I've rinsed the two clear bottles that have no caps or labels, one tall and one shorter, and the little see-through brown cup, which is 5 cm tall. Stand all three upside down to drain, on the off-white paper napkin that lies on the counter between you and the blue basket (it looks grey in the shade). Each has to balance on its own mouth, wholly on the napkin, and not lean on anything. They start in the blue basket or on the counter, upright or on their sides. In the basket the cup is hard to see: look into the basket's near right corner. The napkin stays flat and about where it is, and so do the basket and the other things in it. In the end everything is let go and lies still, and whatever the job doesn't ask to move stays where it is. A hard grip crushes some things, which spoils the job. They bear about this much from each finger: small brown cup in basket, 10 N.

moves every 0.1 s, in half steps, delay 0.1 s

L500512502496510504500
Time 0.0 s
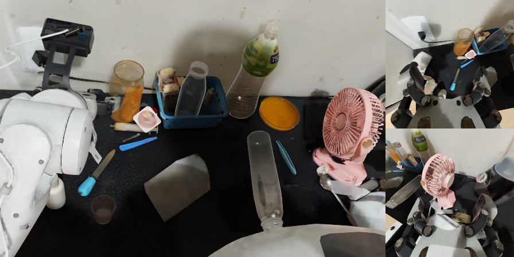C551 R646633365448527581584501554121e652645244 L477628364502557582600499498120e445639257

L500522502492518510500
L500546496481540521484e446448494
L506564490473562531484e428424501
L506564466468568537475
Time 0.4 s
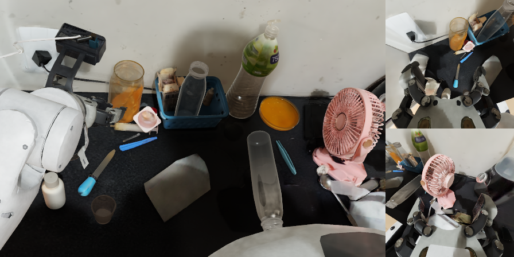C551 R646633365448527581584501554121e652645244 L479633364512563576598505481116e441636256

L517556445466568535484
L528544417466570533476e455426514
L535538401465572530483e457422516
L525538393467570529479
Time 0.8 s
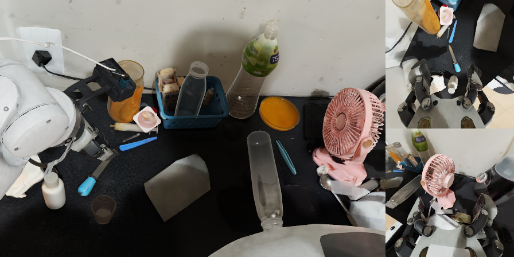C551 R646633365448527581584501554121e652645244 L485646349528586543567515427083e430621259

L525540397469570525488
L516550417473560519490
L505558438477550515500e487456519
L500548466486528507500
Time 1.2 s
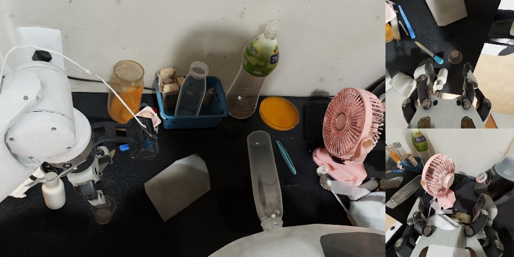C551 R646633365448527581584501554121e652645244 L489654331528595514529506405066e425611262

L501530488494512504500
L500512498
L502504500e496488502
Le496486502
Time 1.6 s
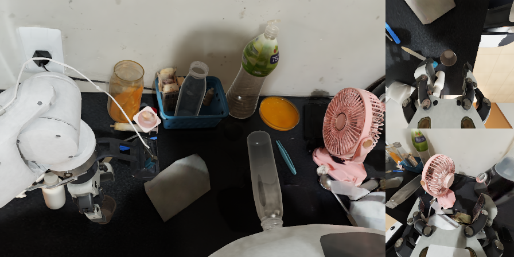C551 R646633365448527581584501554121e652645244 L489661327525597504516500401064e425608263

L496500502
hold
hold
L502516502
L506530504
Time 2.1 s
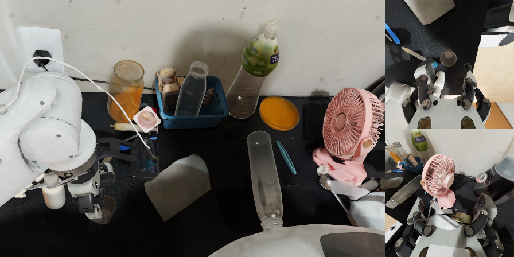C551 R646633365448527581584501554121e652645244 L489661327525597504516500401064e425607264

L514544501498500498495
L516548499498500498495e502498508
L512538497498500498495e498484510
L504522496498500502495
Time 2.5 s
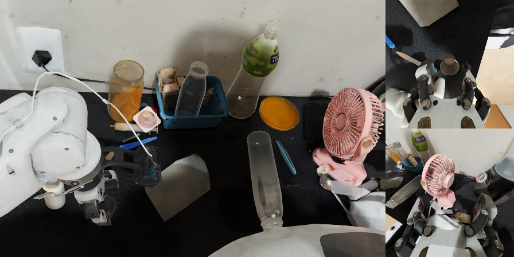C551 R646633365448527581584501554121e652645244 L491668328526596505516500401060e426609264

L500508500500500502495
L502502500500502500495
L502500500500502500495
L502500500500500500495
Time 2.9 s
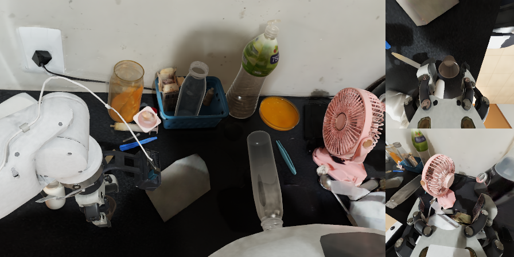C551 R646633365448527581584501554121e652645244 L491671328525597504516500401054e425608265

L502500500500500498495
L502500498500500498495
L500500498500500500495
L500500500500500500495
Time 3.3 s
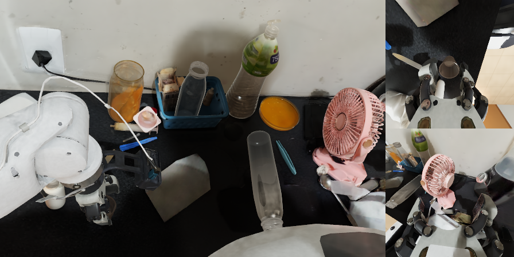C551 R646633365448527581584501554121e652645244 L492671328526597504516500401048e425608265

L500500500500500500495
L502500498500500500495
L502500498500500500495
L500500500500500500495
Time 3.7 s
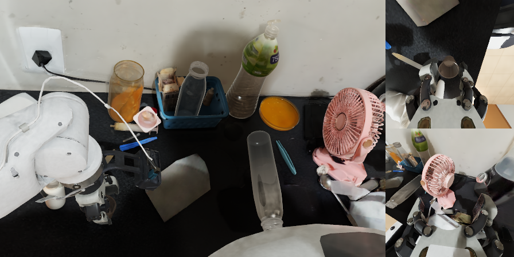C551 R646633365448527581584501554121e652645244 L492671328525597504516500401045e425608265

L500500500500500500508
hold
hold
hold
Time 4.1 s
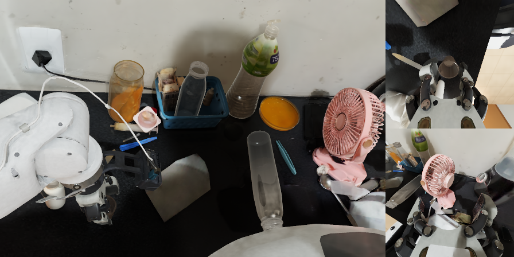C551 R646633365448527581584501554121e652645244 L492671328525597504516500401045e425607265

R488500489498498506500 L500490500
R477500477497496514500 L500482500
R452502452493492528492 L510466506505502486500
R433502431490490540492 L520454511507502474500e485464481
R421502424488486545488 L539444514510500456500e484464465
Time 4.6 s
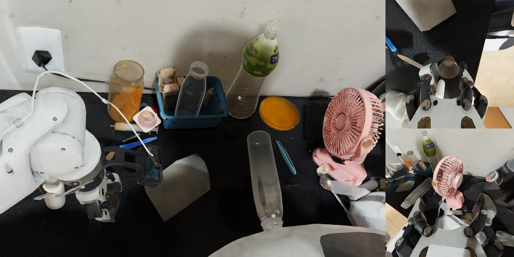C551 R641632360443523579582512556119e650644240 L493668328529595505515500401045e425606265

R415502424486484547492 L557438519515500441500
R399502429482478551486 L569434519515498439500
R387500435478472553490 L573436515511496442500
R380496448476468553485 L585426514509494442500
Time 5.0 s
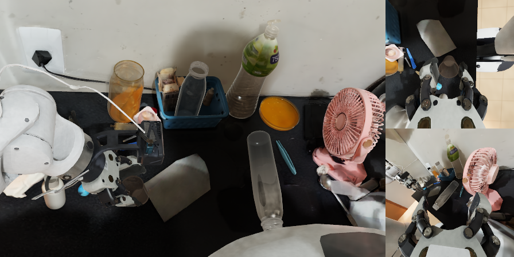C551 R623632346428507569565543563104e644641228 L505655331563577513516503401045e422602258

R376492458474466553490 L588420512509492442500
R371490470472462549484 L586410504511490440500
R371488480470460545489 L578404494511486438500
R370484488466460540484 L553412484509484444500
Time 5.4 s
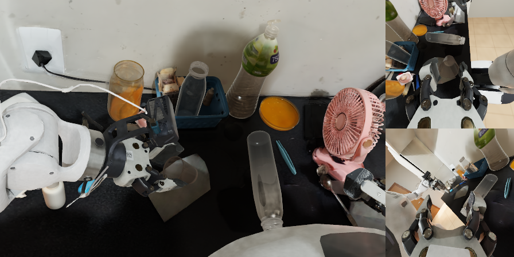C551 R596630337414486549523575561084e645639227 L524635334590537524524503403045e423605255

R370484492462460538490 L531422475508484450500
R370486492460460532488 L513448479506488466500
R372488490459460528493 L505468480503492478500
R379488484457466524494 L500484492502494490500
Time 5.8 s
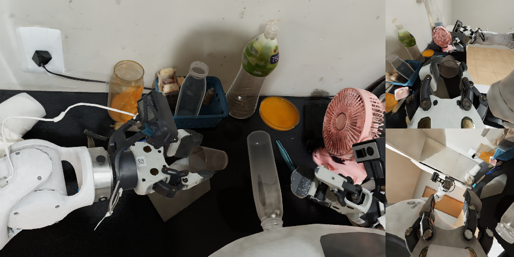C551 R573628336409476533491590542070e649644238 L530621331594508533534499406045e422604249

R385490481455470520500 L500496496
R397490479461474516500
R407488482467478513500
R438490491482488507500
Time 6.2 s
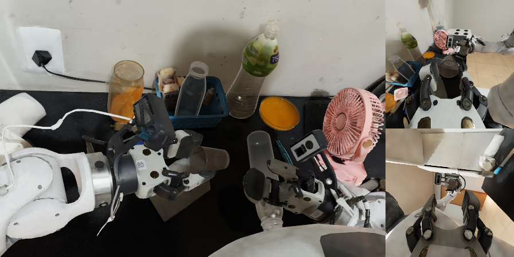C551 R548627332406471520471596505064e644652249 L530620330593504536536498407045e422602247

R464490496492494506500
R486498501
R494500500
hold
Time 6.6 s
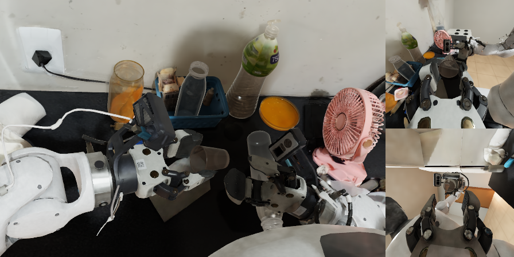C551 R541626331407469518468595498064e640654252 L530619330593504536536499407045e422602247

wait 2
R492496504
R484494505
R468488507500500502495
R455484510500500502495
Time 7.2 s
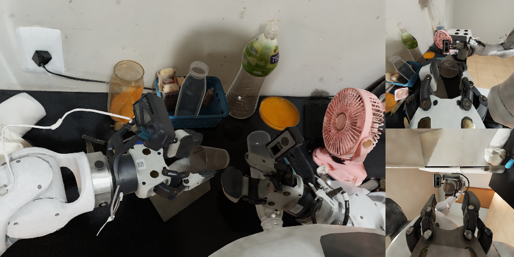C551 R539625332407469519468595497064e638655254 L530619330593504536536499407045e422602247

R460482508500498502495
R468486507502498500495
R480492503502500500495
R488496501500500500495
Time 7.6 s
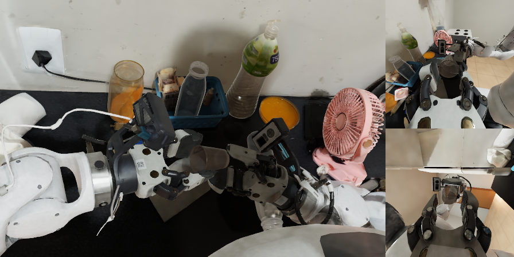C551 R532622333407469518468595498057e634658257 L530619330593504536536499407045e422602247

R496498500500500500495
R498500500500500500495
R500500500500500500495
R500500500500500500495
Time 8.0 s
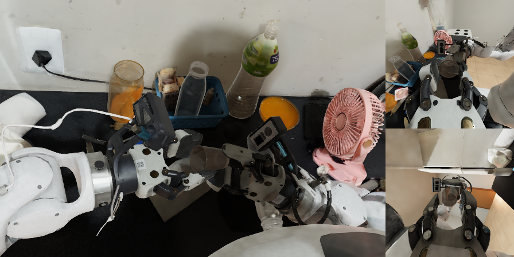C551 R531622334407469518468595498051e633658258 L530619330593504536536499407045e422602247

R500500500500500500495
R500500500500500500495
R500500500500500500495
R500500500500500500495
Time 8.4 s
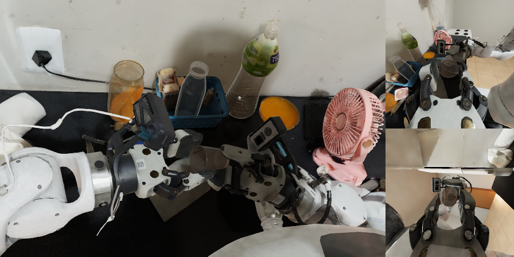C551 R531622334407469518468595498044e633658258 L530619330593504536536499407045e422602247

R500500500500500500495
R500500500500500500495
R500500500500500500495
R500500500500500500495
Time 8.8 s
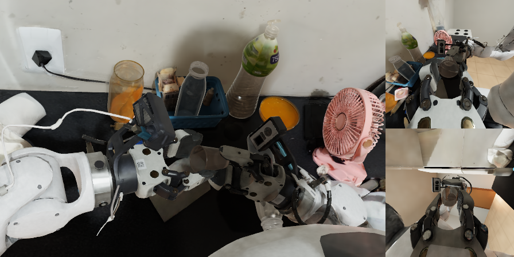C551 R531622334407469518468595498039e633658258 L530619330593504536536499407045e422602247

R500500500500500500495
R500500500500500500495
hold
hold
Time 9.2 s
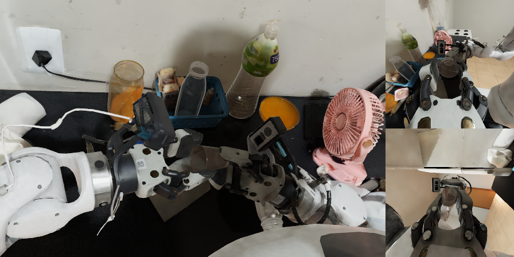C551 R531622334407469518468595498033e633658258 L530619330593504536536499407045e422602247

hold
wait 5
L500500498498502500514
L500500498498502500513
L500498502500500500509
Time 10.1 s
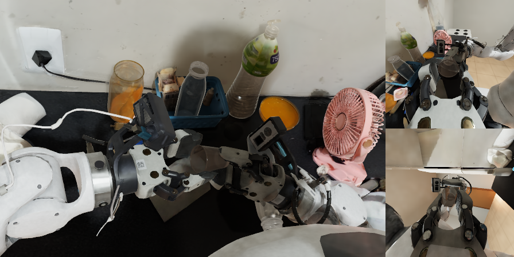C551 R531622334407469518468595498033e633658258 L530620329593504535535498406053e422602247

L500498502
hold
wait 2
L490500496
L478500491
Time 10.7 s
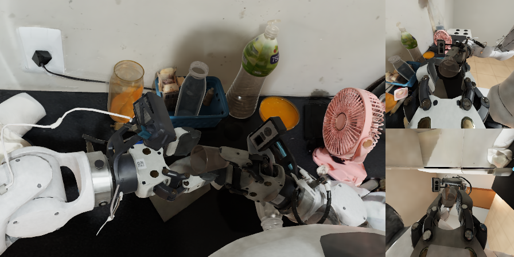C551 R531622334407469518468595498033e633658258 L530619330593504535535498407057e421601247

L453500484
L435500477
L437504479
L447506482
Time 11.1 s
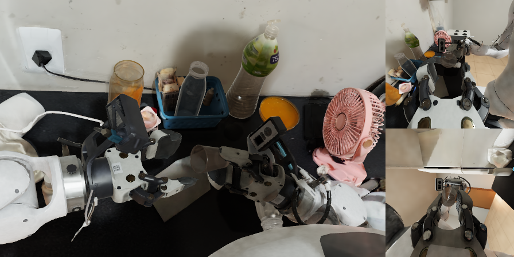C551 R531622334407469518468595498033e633658258 L521618326594503535535498406057e420590243

L470504491
L490506498
hold
hold
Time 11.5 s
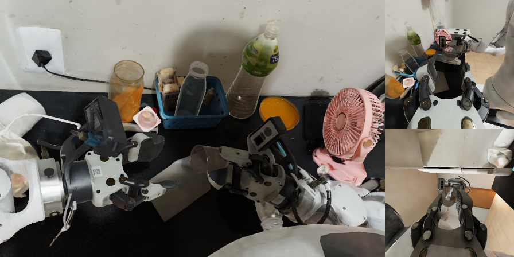C551 R531622334407469518468595498033e633658259 L516618324593504535535498407057e420582241

R496510508508498492495
R493520514517494485508
R489540524533488469500
R483556531548482456500
R484562535558478447500
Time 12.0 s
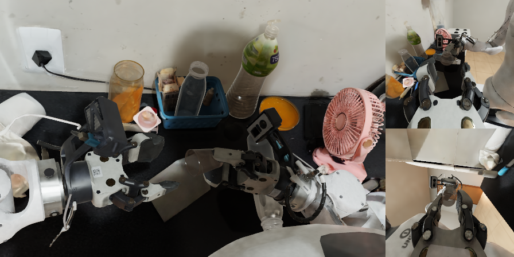C551 R529628336402481508482598513033e635657269 L516619324593504535535498407057e420582241

R487560531563478443500
R491556526565476441500
R493554518563474441500
R497550516561474441500
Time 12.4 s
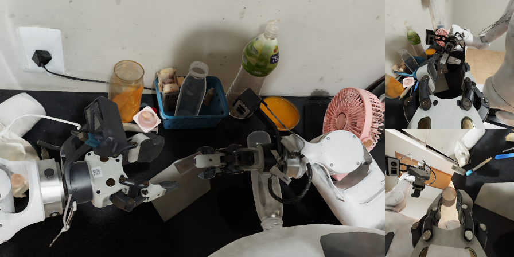C551 R527641341403523492515583553033e639651292 L516619324593504535535498407057e420582241

R499550514561472439500
R503550516561470439500
R505550518561470441500
R503552518557472445500e484430581
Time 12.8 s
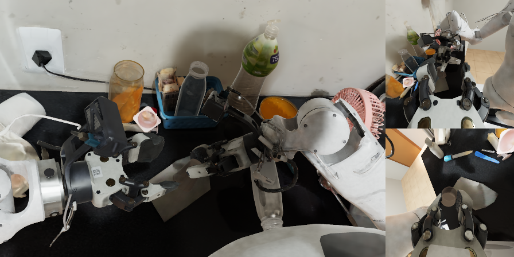C551 R527652344424565494529542586033e637641310 L516619324593504535535498407057e420582241

R503552518552472448500e483428573
R509550518538480462500
R506544510523486475500
R504534504511494488500e501474518
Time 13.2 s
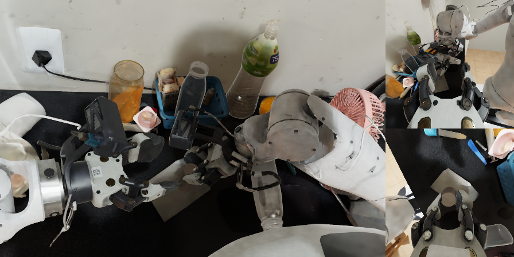C551 R528661348448585508521504598033e633631322 L516619324593504535535498407057e420582241

R500520500e511470517
R506510506
R504506504
R504502502
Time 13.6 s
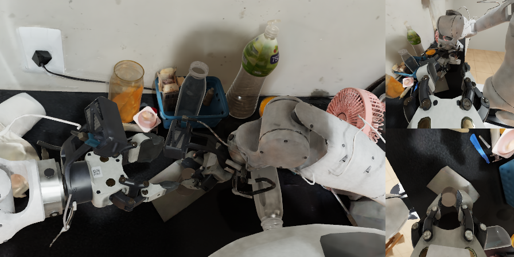C551 R527665348450586509519501598033e634627324 L516619324593504535535498407057e420582241

R504502502
R504502502
hold
hold
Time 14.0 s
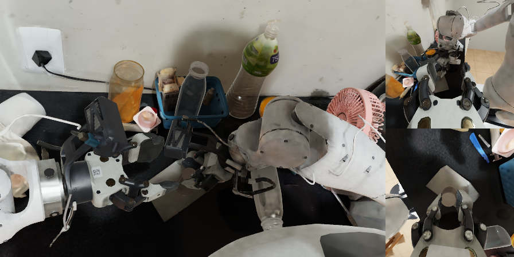C551 R528665348450586509519501598033e634627324 L516619324593504535535498407057e420582241

hold
R500506502
R500512502500500502500
R502516502
R504522500500500502500e516490501
R502520500e514486503
R504516502
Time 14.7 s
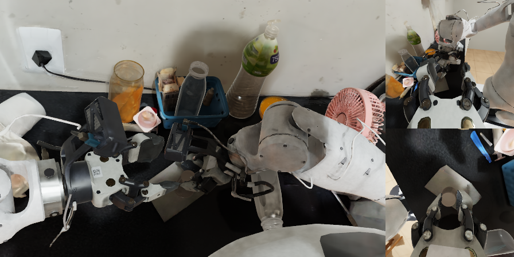C551 R528668348448585509519501598033e635627323 L516619324593504535535498407057e420582241

R500508502
R500506502
R500504500
hold
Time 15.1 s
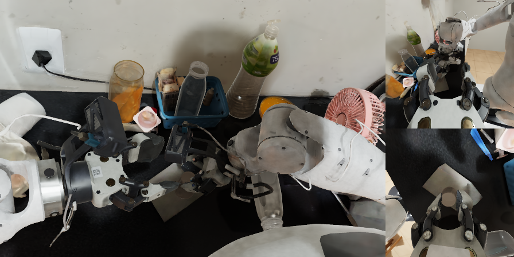C551 R528670348449585509519501598033e636626324 L516619324593504535535498407057e420582241

hold
hold
R500502500502500500526
R500502500500500500526
R500500498500500500518
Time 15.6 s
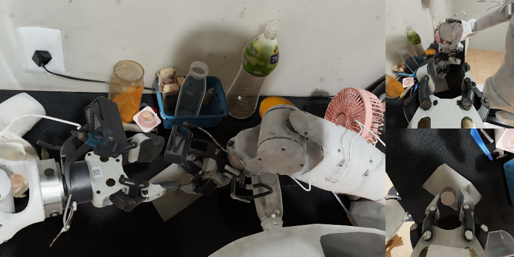C551 R528670348449585510519500598048e636626324 L516619324593504535535498407057e420582241

hold
hold
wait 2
R506490498
R512480499
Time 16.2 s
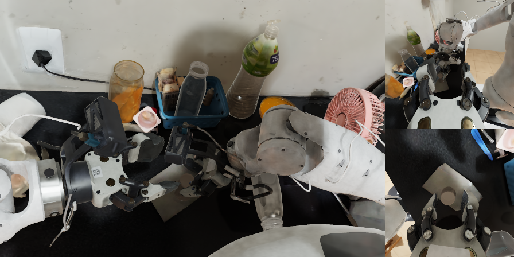C551 R528670348449585510519500598058e637626323 L516619324593504535535498407057e420582241

R524456497
R534438496
R532438497
R526448501e530460507
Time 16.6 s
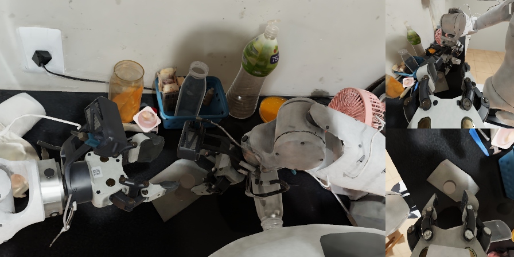C551 R534662347449586509519501598058e640623323 L516619324593504535535498407057e420582241

R514470501e518470507
R506488504
hold
hold
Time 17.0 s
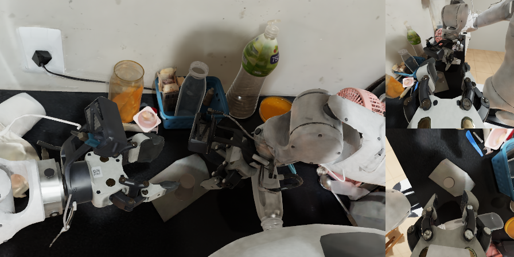C551 R536657347449585510519500598058e644619324 L516619324593504535535498407057e420582241

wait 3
R499492514502502504500
R499486528506504510500
R501468568513512523510
R504458596519518531510
R509454621520524537516
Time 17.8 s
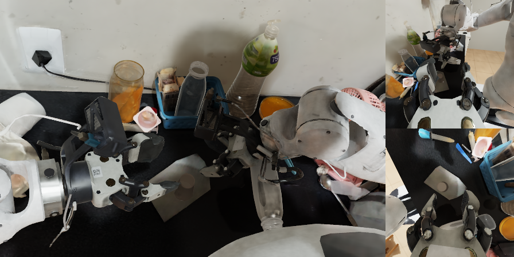C551 R535652355440578518524496597064e647619322 L516619324593504535535498407057e420582241

R508458627520526543511
R514476623516530547514
R519492611514532551508
R510512589508528542507e496554466
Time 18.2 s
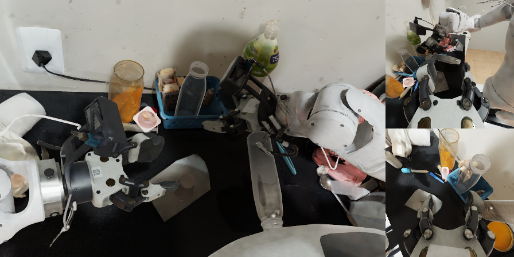C551 R536643380424551541544494590081e652622316 L516619324593504535535498407057e420582241

R499526570505522532500e477556477
R484522541501512520500
R483520523498506508500
R487506511
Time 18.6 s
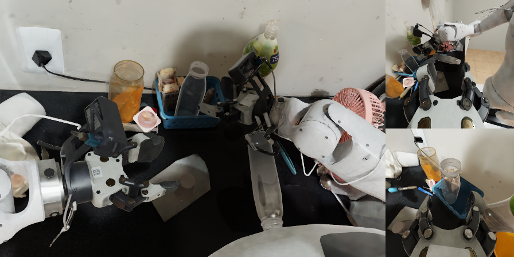C551 R536647392422534552555500583086e650630312 L516619324593504535535498407057e420582241

R494502504
hold
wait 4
R492504508
R481508513
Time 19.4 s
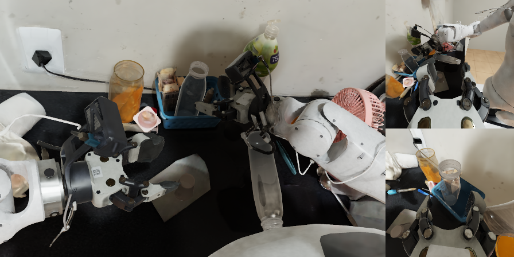C551 R535647393422534552556501583086e647631313 L516619324593504535535498407057e420582241

R469514519
R461516524
R465514522500500500494
R473510517500500500494
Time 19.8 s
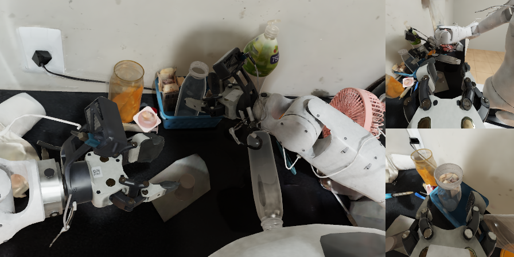C551 R530649397422534553556501583086e642632316 L516619324593504535535498407057e420582241

R484508509500500500489
R490506506500498500492
R494504502500498500488
R498500502500500500488
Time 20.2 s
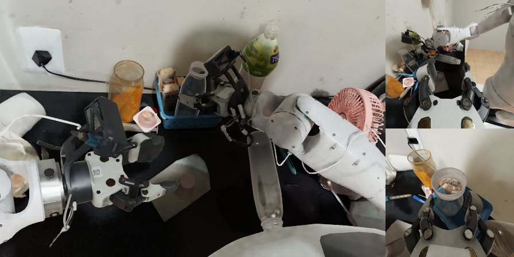C551 R526651399422534552556501583073e638633318 L516619324593504535535498407057e420582241

R500500500500500500488
R500500500500500500488
R500500498500500500488
R500500498500500500488
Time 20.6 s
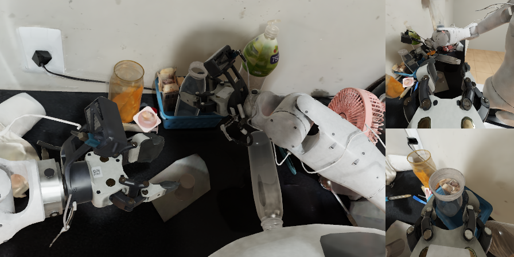C551 R526651400422534552556501583061e638633318 L516619324593504535535498407057e420582241

R500500498500500500494
R500500500500500500494
R500502500500500500494
R500502500500500500504
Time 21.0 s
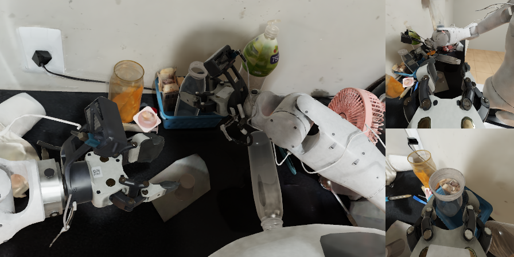C551 R526651400422533552556501583060e638633318 L516619324593504535535498407057e420582241

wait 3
R502490500 L500508508510498506500
R502480500 L499516514519498513500
R504452502 L503522526535498524508
R504430504 L504526540546498534508
R506412504 L508518544558500541512
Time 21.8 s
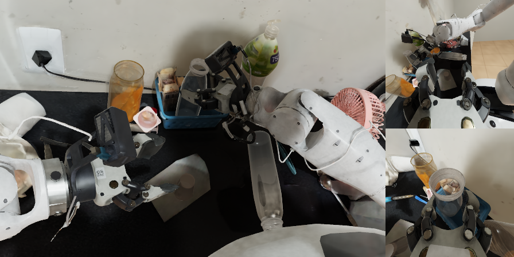C551 R526646399422534552556501583060e638631319 L516624327592511538535520409062e420586242

R506410502 L512512545566504545507
R508418492492500498500 L516500537564508545510
R509432482480502495500e493482516 L519488531562512541507
R508452458456502490500e479480523 L523482523566518541510
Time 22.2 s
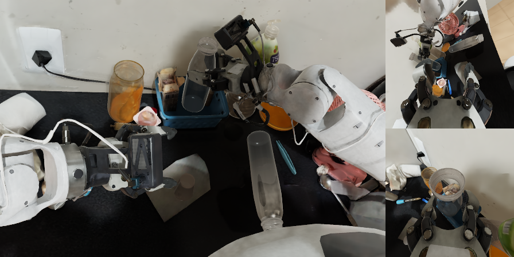C551 R527634398422537551556503583060e639627322 L518628334588522541520562424072e420593244

R505468436437500487500 L525482519568522543507
R499470430429500483500 L526484511568524537507
R499472434425500479500 L526488505565526533500
R495478424423500476500 L526504499563528531500
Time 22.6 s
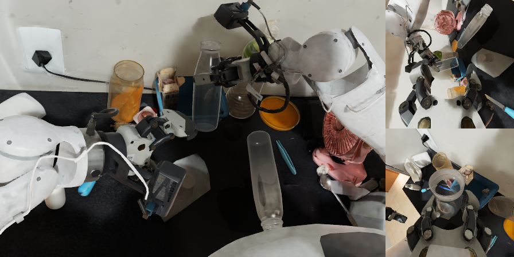C551 R529630387429563530559531574060e633621327 L522626338586529541487592463083e421599249

R498486416423500474500 L528508497563530529500
R500502410433498475500 L528516501545522520500
R506514414441498475500 L530516505532514511500
R515518443461500478500 L526512505516508505500
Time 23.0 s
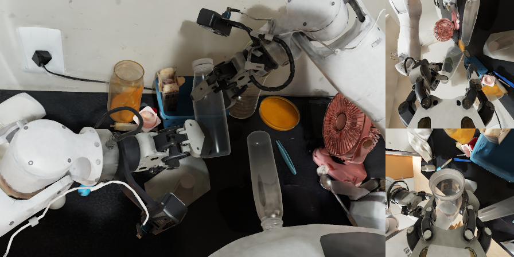C551 R528629366443580484567557548060e624608335 L527629338587531538463592510084e422604253

R513514471479502485500 L520506507
R507504488492500494500 L510502506
R504502496 L504500502
L500502502
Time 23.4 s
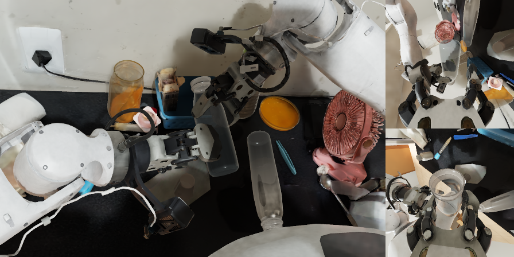C551 R530632360450582472572557539060e625600336 L531630339588530537463592515084e424608256

Le504510498
hold
hold
hold
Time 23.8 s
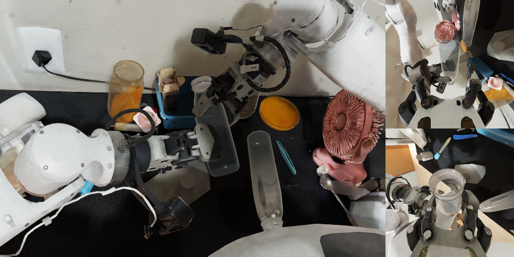C551 R530631360450582472572557539060e625600336 L531630339588530537462591515084e424609256

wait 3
L512504505
L524508509
L538510512
L545514516
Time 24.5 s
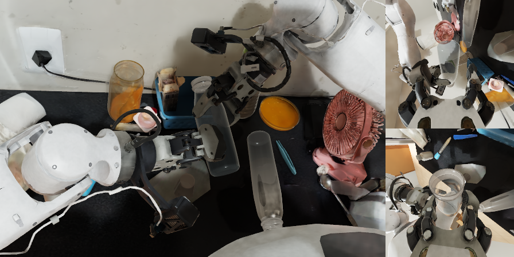C551 R530631360450582472572557539060e625600336 L534631341588531537462591515084e426613258

L543512516500498500495
L537510514500498500495
L526506509500500498490
L516504505500500498493
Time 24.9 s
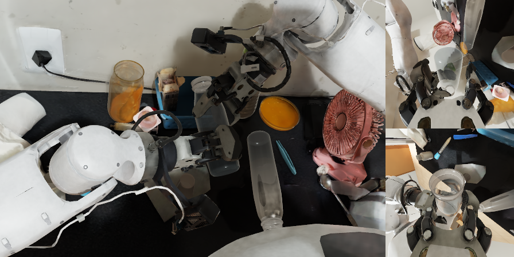C551 R530631360450582472572557539060e625600336 L541634343587531538462591514080e430619264

L506502504500500500488
L502500500500500500488
L500500500500500500488
L500500500500500500488
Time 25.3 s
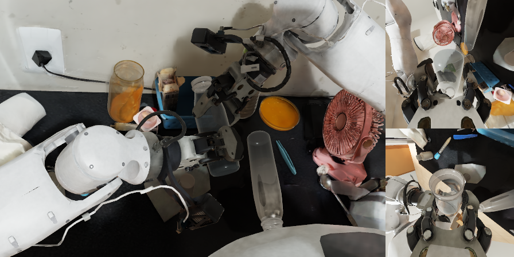C551 R530631360450582472572557539060e625600336 L542634344588530538462591514065e431620265

L500500500500500500488
L500500500500500500488
L500500500500500500494
L500500500500500500494
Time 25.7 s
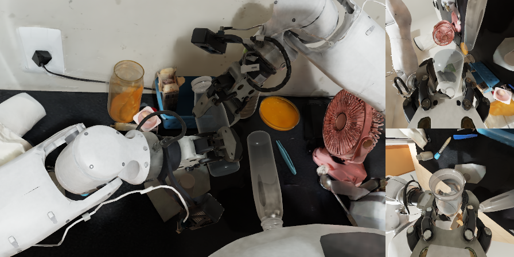C551 R531631360450582472572557539060e625600336 L542634344588530538462591514060e431620265

L500500500500500500494
L500500500500500500504
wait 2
R498500500500500500522
R498500500500500500522
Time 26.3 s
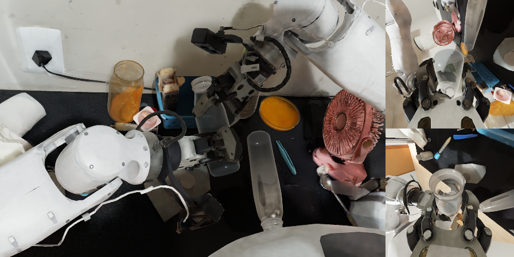C551 R531631360450582472572557539063e625600336 L542634344588530538462591514060e431620265

R500500500500500500516
hold
hold
hold
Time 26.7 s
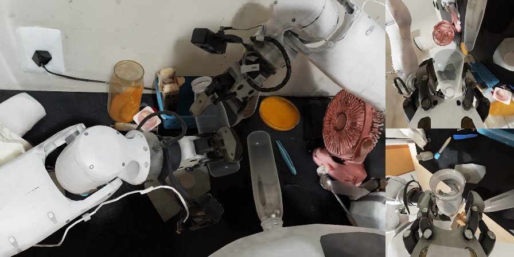C551 R531631360450582472572557539081e625599336 L542634344588530537462591514060e431620265

hold
R506490504
R510480506
R525460517
R537444522
R539444526
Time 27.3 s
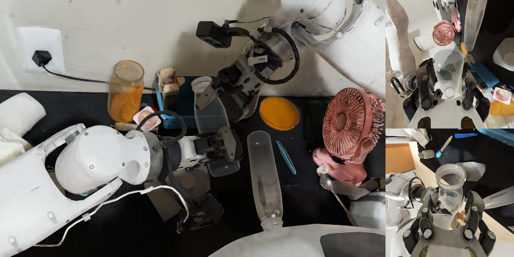C551 R532627360450581471571558540081e626596337 L542634344588530537462592514060e431620265

R531454523
R517478515
R510492508
R504502502
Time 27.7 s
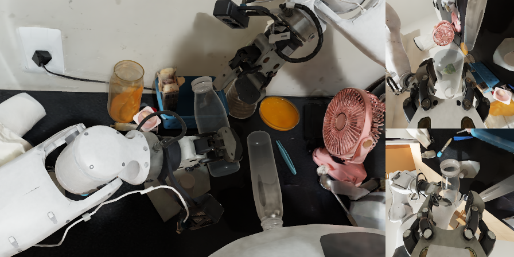C551 R538618364450582472572557540081e630585336 L542634344588530537462591514060e431620265

hold
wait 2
L494498500492498494500
L486496501484494489500
L468500507465486476500
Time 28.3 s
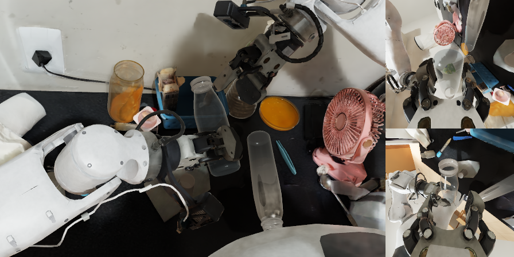C551 R538619364450582472572557540081e630585336 L542633344588529537465593511060e431620264

L456502508448480466500
L448508510440476461500
L450510510438478459500
L454516510434478455500
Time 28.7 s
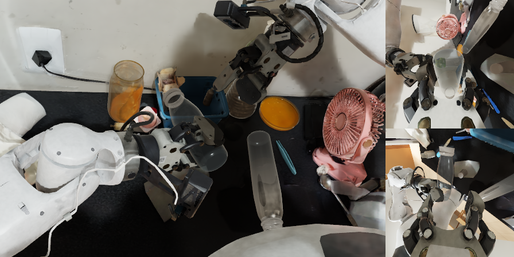C551 R538619364450582472572557539081e630585336 L535632345589521539487597478060e429620258

L455518512432478453500
L462520508430482453500
L466518508430484453500
L474512507432486451500
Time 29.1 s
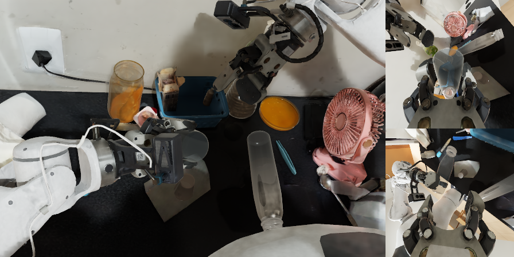C551 R538619364450582472572557539081e630585336 L527633347589510544524573435060e429621252

L478508505434488451500
L484506501440492457500
L488506501448494464500
L492512500463496474500
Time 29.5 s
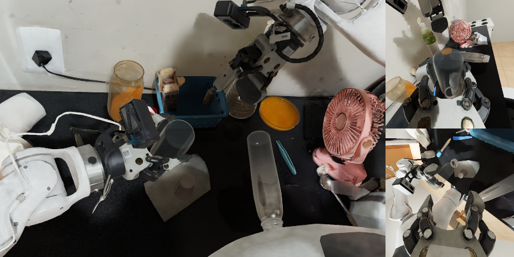C551 R538619364450582472572557539081e630585336 L522633348587501549548518414060e430622248

L494522498475498483500
L500522498486500491500
L502522496494500498500
L502512496
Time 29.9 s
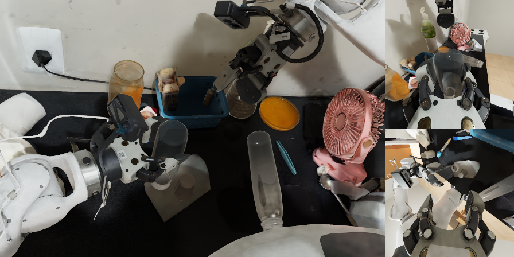C551 R538619364450582472572557539081e630585336 L521636349586500551551500414060e430623247

L502506498
L502502498
L504502498
L504502498
L504502498
hold
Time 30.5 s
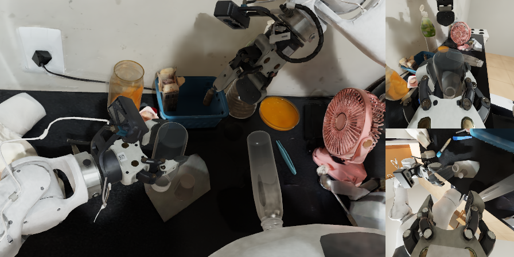C551 R538619364450582472572557539081e630585336 L521637348586500551551499414060e431623247

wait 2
L500508500
L498516500
L498522500
L498522500
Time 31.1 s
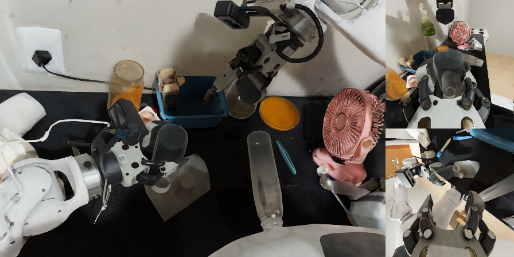C551 R538619364450582472572557539081e630585336 L521639348586500551551499414060e431624247

L500518500
L500516500
L500512498
L498510500
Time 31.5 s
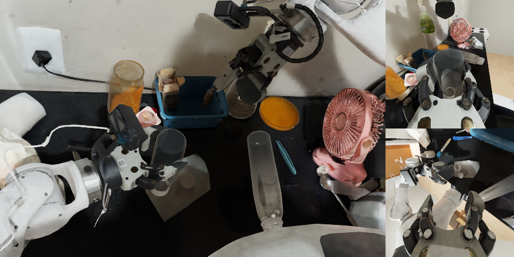C551 R538619364450582472572557539081e630585336 L521642348586500551551499414060e432625247

L500504500
hold
hold
hold
L500500500502500500522
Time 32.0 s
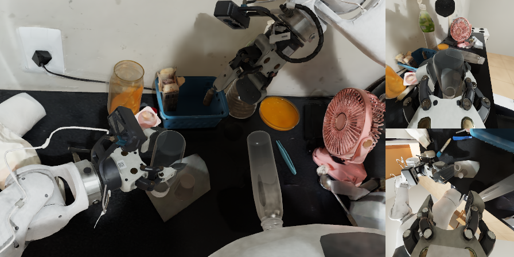C551 R538619364450582472572557539081e630585336 L521643348586500551551499414060e432626247

L500500500502500500522
L498502500500500500517
hold
hold
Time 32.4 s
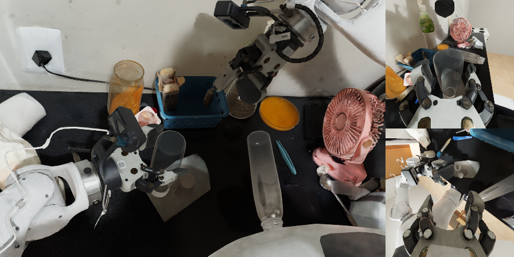C551 R538619364450582472572557539081e630585336 L521643348586500551551499414080e432626247

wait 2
L490500494
L480500489
L457500476
L442496465
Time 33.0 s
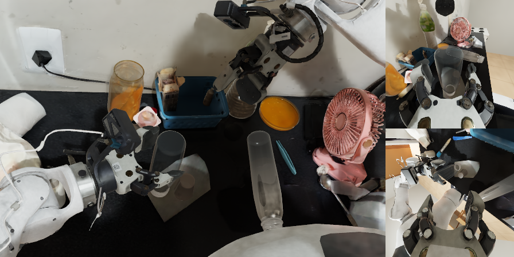C551 R538619364450582472572557539081e630585336 L518643346586500551551499414081e431623246

L443500467
L453500472
L475500485
L492500496
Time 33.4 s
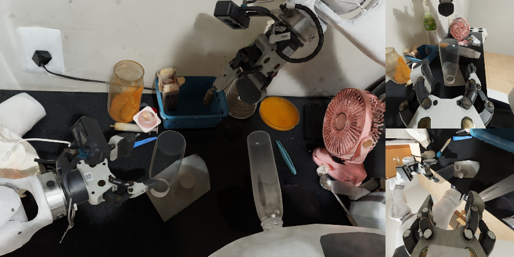C551 R538619364450582472572557539081e630585336 L508643341586500551551499414081e426614241

hold
hold
R502510490502508496500
R505522480506514490500
R519552471511522480500
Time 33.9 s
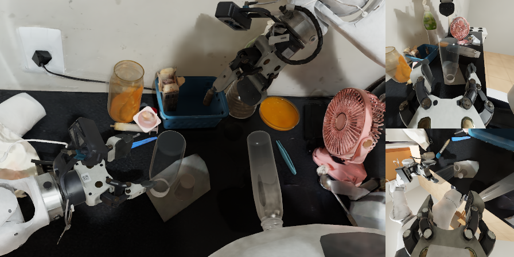C551 R538619363450583475575555537081e632585335 L507643340586500551551499414081e426614241

R534576465513530473500e547490482
R555594472511530468506e547486482
R573600483510528464506
R586598496508526462505
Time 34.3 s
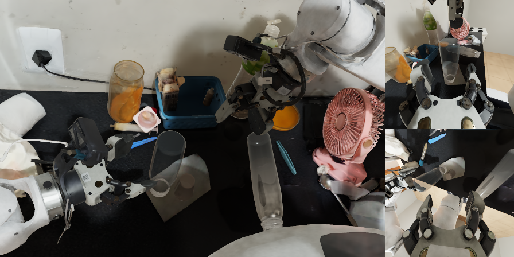C551 R547635359464593492590537523084e639582332 L507643341586500551551499414081e426614241

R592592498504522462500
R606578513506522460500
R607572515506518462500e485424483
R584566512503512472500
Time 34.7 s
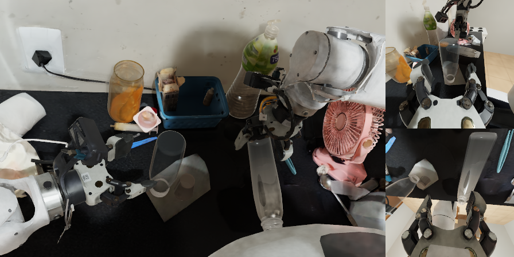C551 R565652359487599498599513508087e642571329 L507643340586500551551499414081e426614241

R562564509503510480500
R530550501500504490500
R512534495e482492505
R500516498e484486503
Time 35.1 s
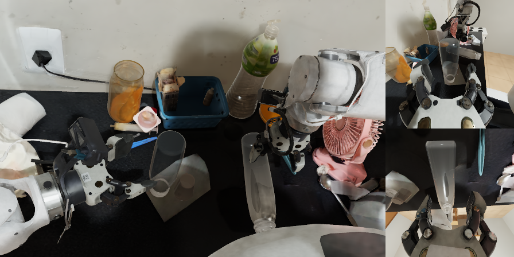C551 R575663360498600500600502502087e640568329 L507643340586500551551499414081e426614241

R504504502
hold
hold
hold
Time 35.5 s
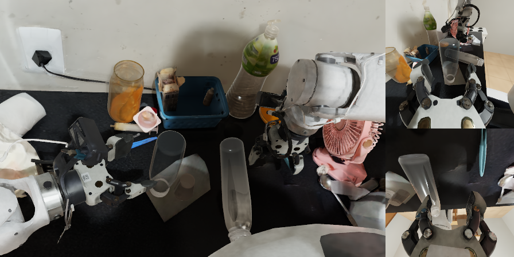C551 R576664360499600500600501502087e639566329 L507643340586500551551499414081e426614241

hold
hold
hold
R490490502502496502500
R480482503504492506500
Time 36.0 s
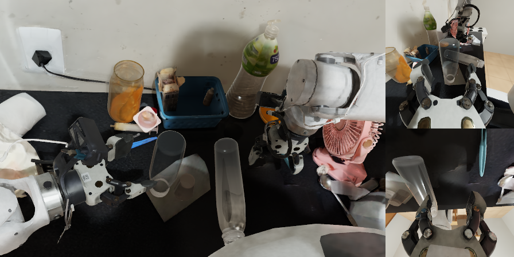C551 R575664360499600500600501503087e638566329 L507643340586500551551499414081e426614241

R456478498505488512500
R438478493505486514500e474472499
R425488479500496506500e448476510
R427496471498506496500
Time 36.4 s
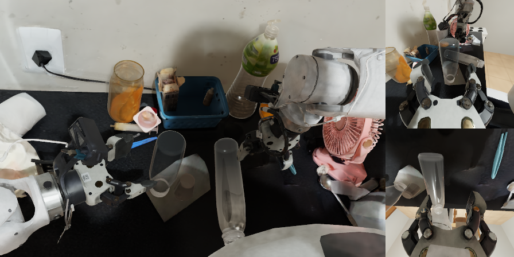C551 R567661360491600502599509510087e637564329 L507643340586500551551499414081e426614241

R437510471494510494500
R455518476494512494500
R479522487496508496500e458494506
R492522496e468486501
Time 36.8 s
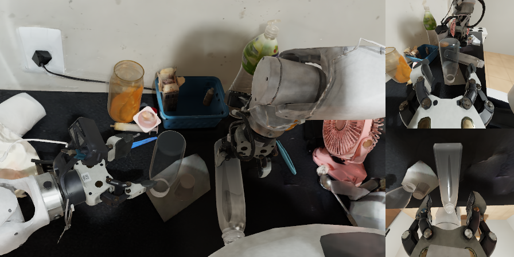C551 R555662354495600500600505502087e625564332 L507643340586500551551499414081e426614241

R502512504
R502504502
hold
hold
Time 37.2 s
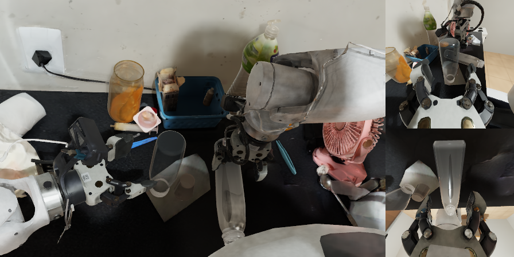C551 R555665354496600499600504502087e621563332 L507643340586500551551499414081e426614241

hold
R500508500
R500518500
R500536498
R500548498e468500505
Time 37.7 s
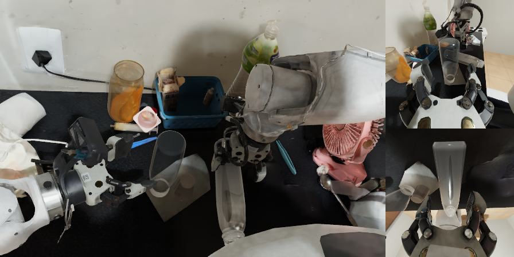C551 R555667354495600500600505502087e621563333 L507643340586500551551499414081e426614241

R500546496498500500494e460492500
R506534504502500496494
R502520504502500498490
R500514498500500500493
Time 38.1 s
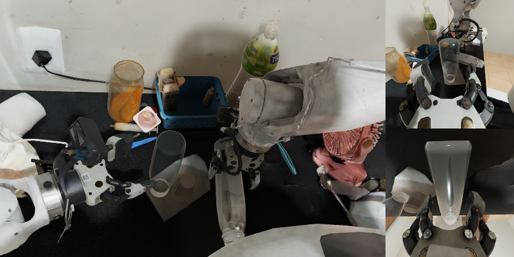C551 R554674354496600500600504501081e616563333 L507643340586500551551499414081e426614241

R500506500500500500488e478484495
R500502500498500500488e478482493
R504498504500500498488
R502500504500500500488
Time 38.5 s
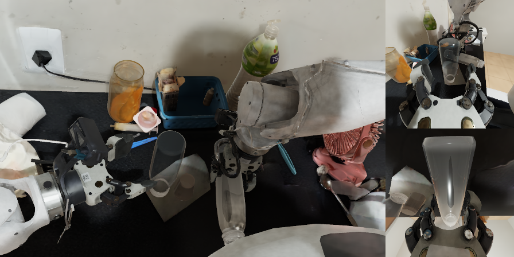C551 R554676354496600499600504501067e613562333 L507643340586500551551499414081e426614241

R500500500500500500488
R498500498500500500488
R498500500500500500494
R500500500500500500494
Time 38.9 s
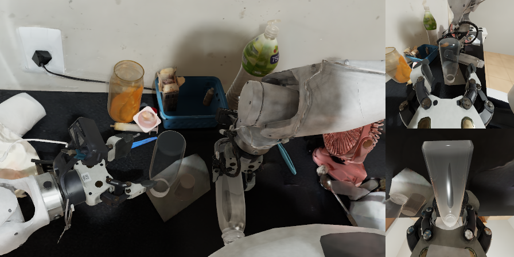C551 R555676354496600500600504501060e613562333 L507643340586500551551499414081e426614241

R500500498500500500494
R500500500500500500504
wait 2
R500490500
R500482500
R502466502506492508500
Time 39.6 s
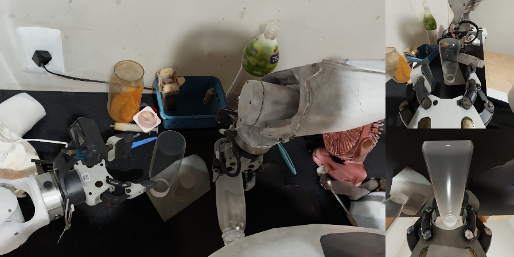C551 R554675354496600499600504501060e613562333 L507643340586500551551499414081e426614241

R504456502511486517500e533452473
R501442512523474533500e570448465
R501436522534464544500
R489428532544462550500
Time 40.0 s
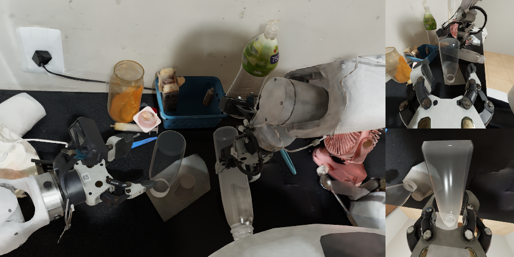C551 R553667355482598507598517514060e620554329 L507643340586500551551499414081e426614241

R472424539550462552500
R462424538554464551500
R462432534552468548500e577540483
R461438522554468547500e566554495
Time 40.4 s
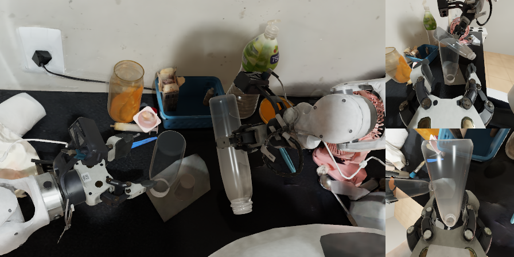C551 R547652364443577529577538551060e639553322 L507643340586500551551499414081e426614241

R459442516558468549500
R460452496560466547500
R466464488560466543500
R471478479554470539500
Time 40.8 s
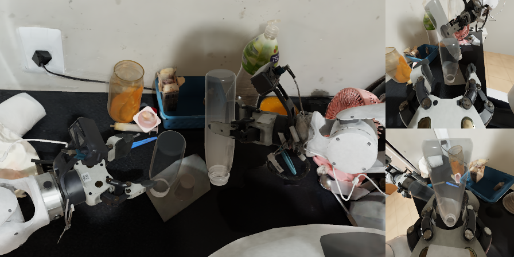C551 R537637367414537536547529584060e649563322 L507643340586500551551499414081e426614241

R475488475552472534500e497578528
R485508477535480522500e495568522
R492518492519490515500
R496516500510496506500
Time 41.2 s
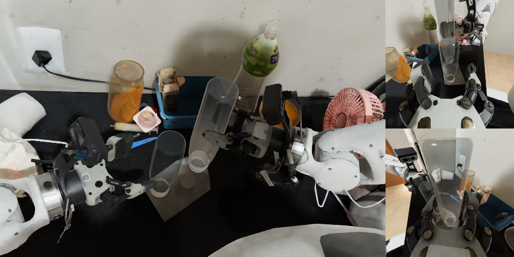C551 R532633362403504524524504597060e647576327 L507643340586500551551499414081e426614241

R498516500
R500506502
hold
hold
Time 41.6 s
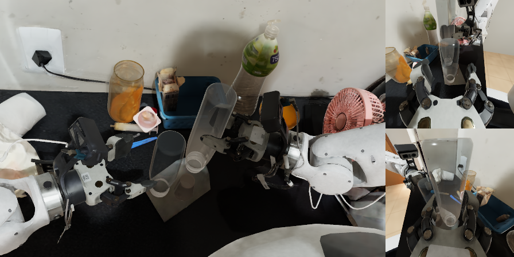C551 R531636361402500522522501598060e646579329 L507643340586500551551499414081e426614241

hold
R500506500
R500514500
R502522500
R502524500
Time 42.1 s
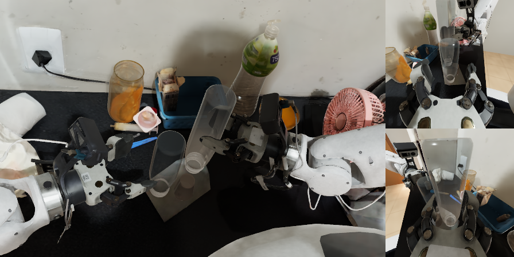C551 R531637361402500522522500598060e645580329 L507643340586500551551499414081e426614241

R502522500
R502518500
R502514500
R502510500
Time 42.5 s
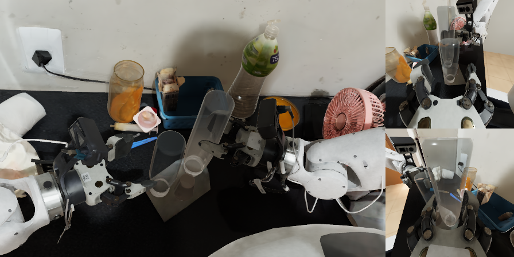C551 R532641361402500522522500598060e644582330 L507643340586500551551499414081e426614241

R500506500
hold
hold
hold
R502502500500500498523
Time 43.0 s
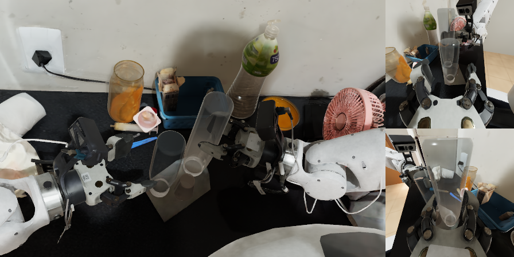C551 R532641361402500522522500598060e644583330 L507643340586500551551499414081e426614241

R502502500500500498523
R500502500500500500517
hold
hold
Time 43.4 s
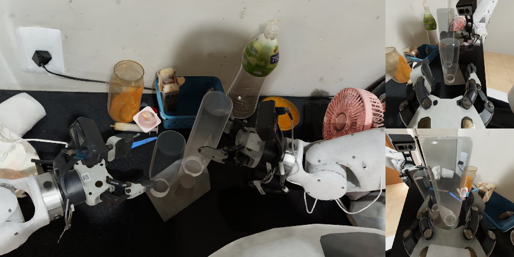C551 R532642361402500522522500598082e644583330 L507643340586500551551499414081e426614241

hold
hold
R512500499
R522500495
R550500490
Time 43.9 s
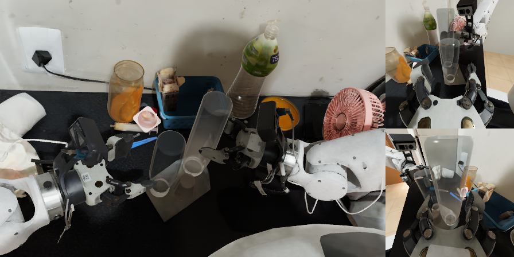C551 R533642361402500522522500598082e645583330 L507643340586500551551499414081e426614241

R569498483
R567500487
R554500490e552502462
R530498495e535506476
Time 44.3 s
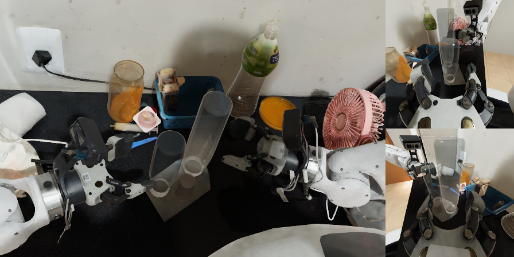C551 R544642358402500521521500598082e653581325 L507643340586500551551499414081e426614241

R512498501
hold
hold
hold
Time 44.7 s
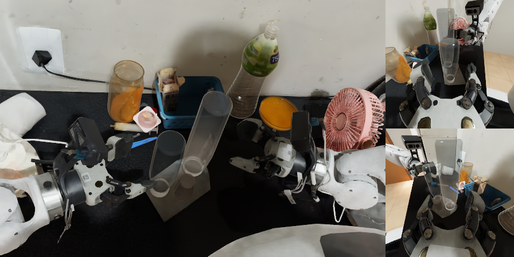C551 R547642358402500522522500598082e656582322 L507643340586500551551499414081e426614241

hold
hold
hold
hold
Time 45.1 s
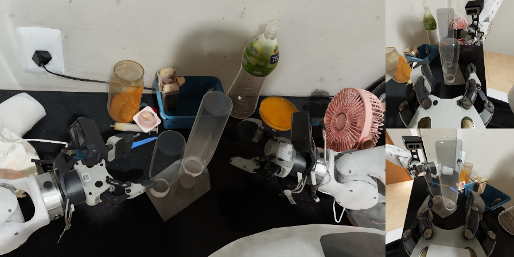C551 R547642358402500522522500598082e656582322 L507643340586500551551499414081e426614241

hold
hold
hold
hold
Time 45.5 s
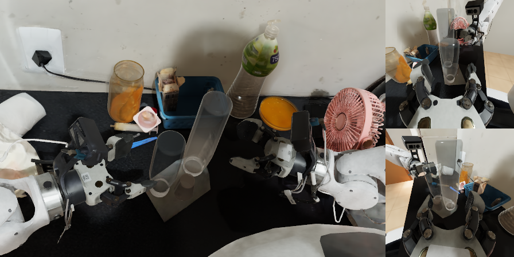C551 R547642358402500522522500598082e656582322 L507643340586500551551499414081e426614241

hold
hold
hold
hold
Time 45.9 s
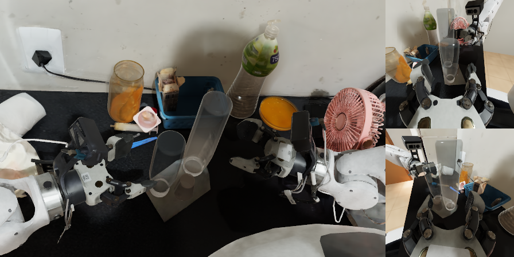C551 R547642358402500522522500598082e656582322 L507643340586500551551499414081e426614241

done
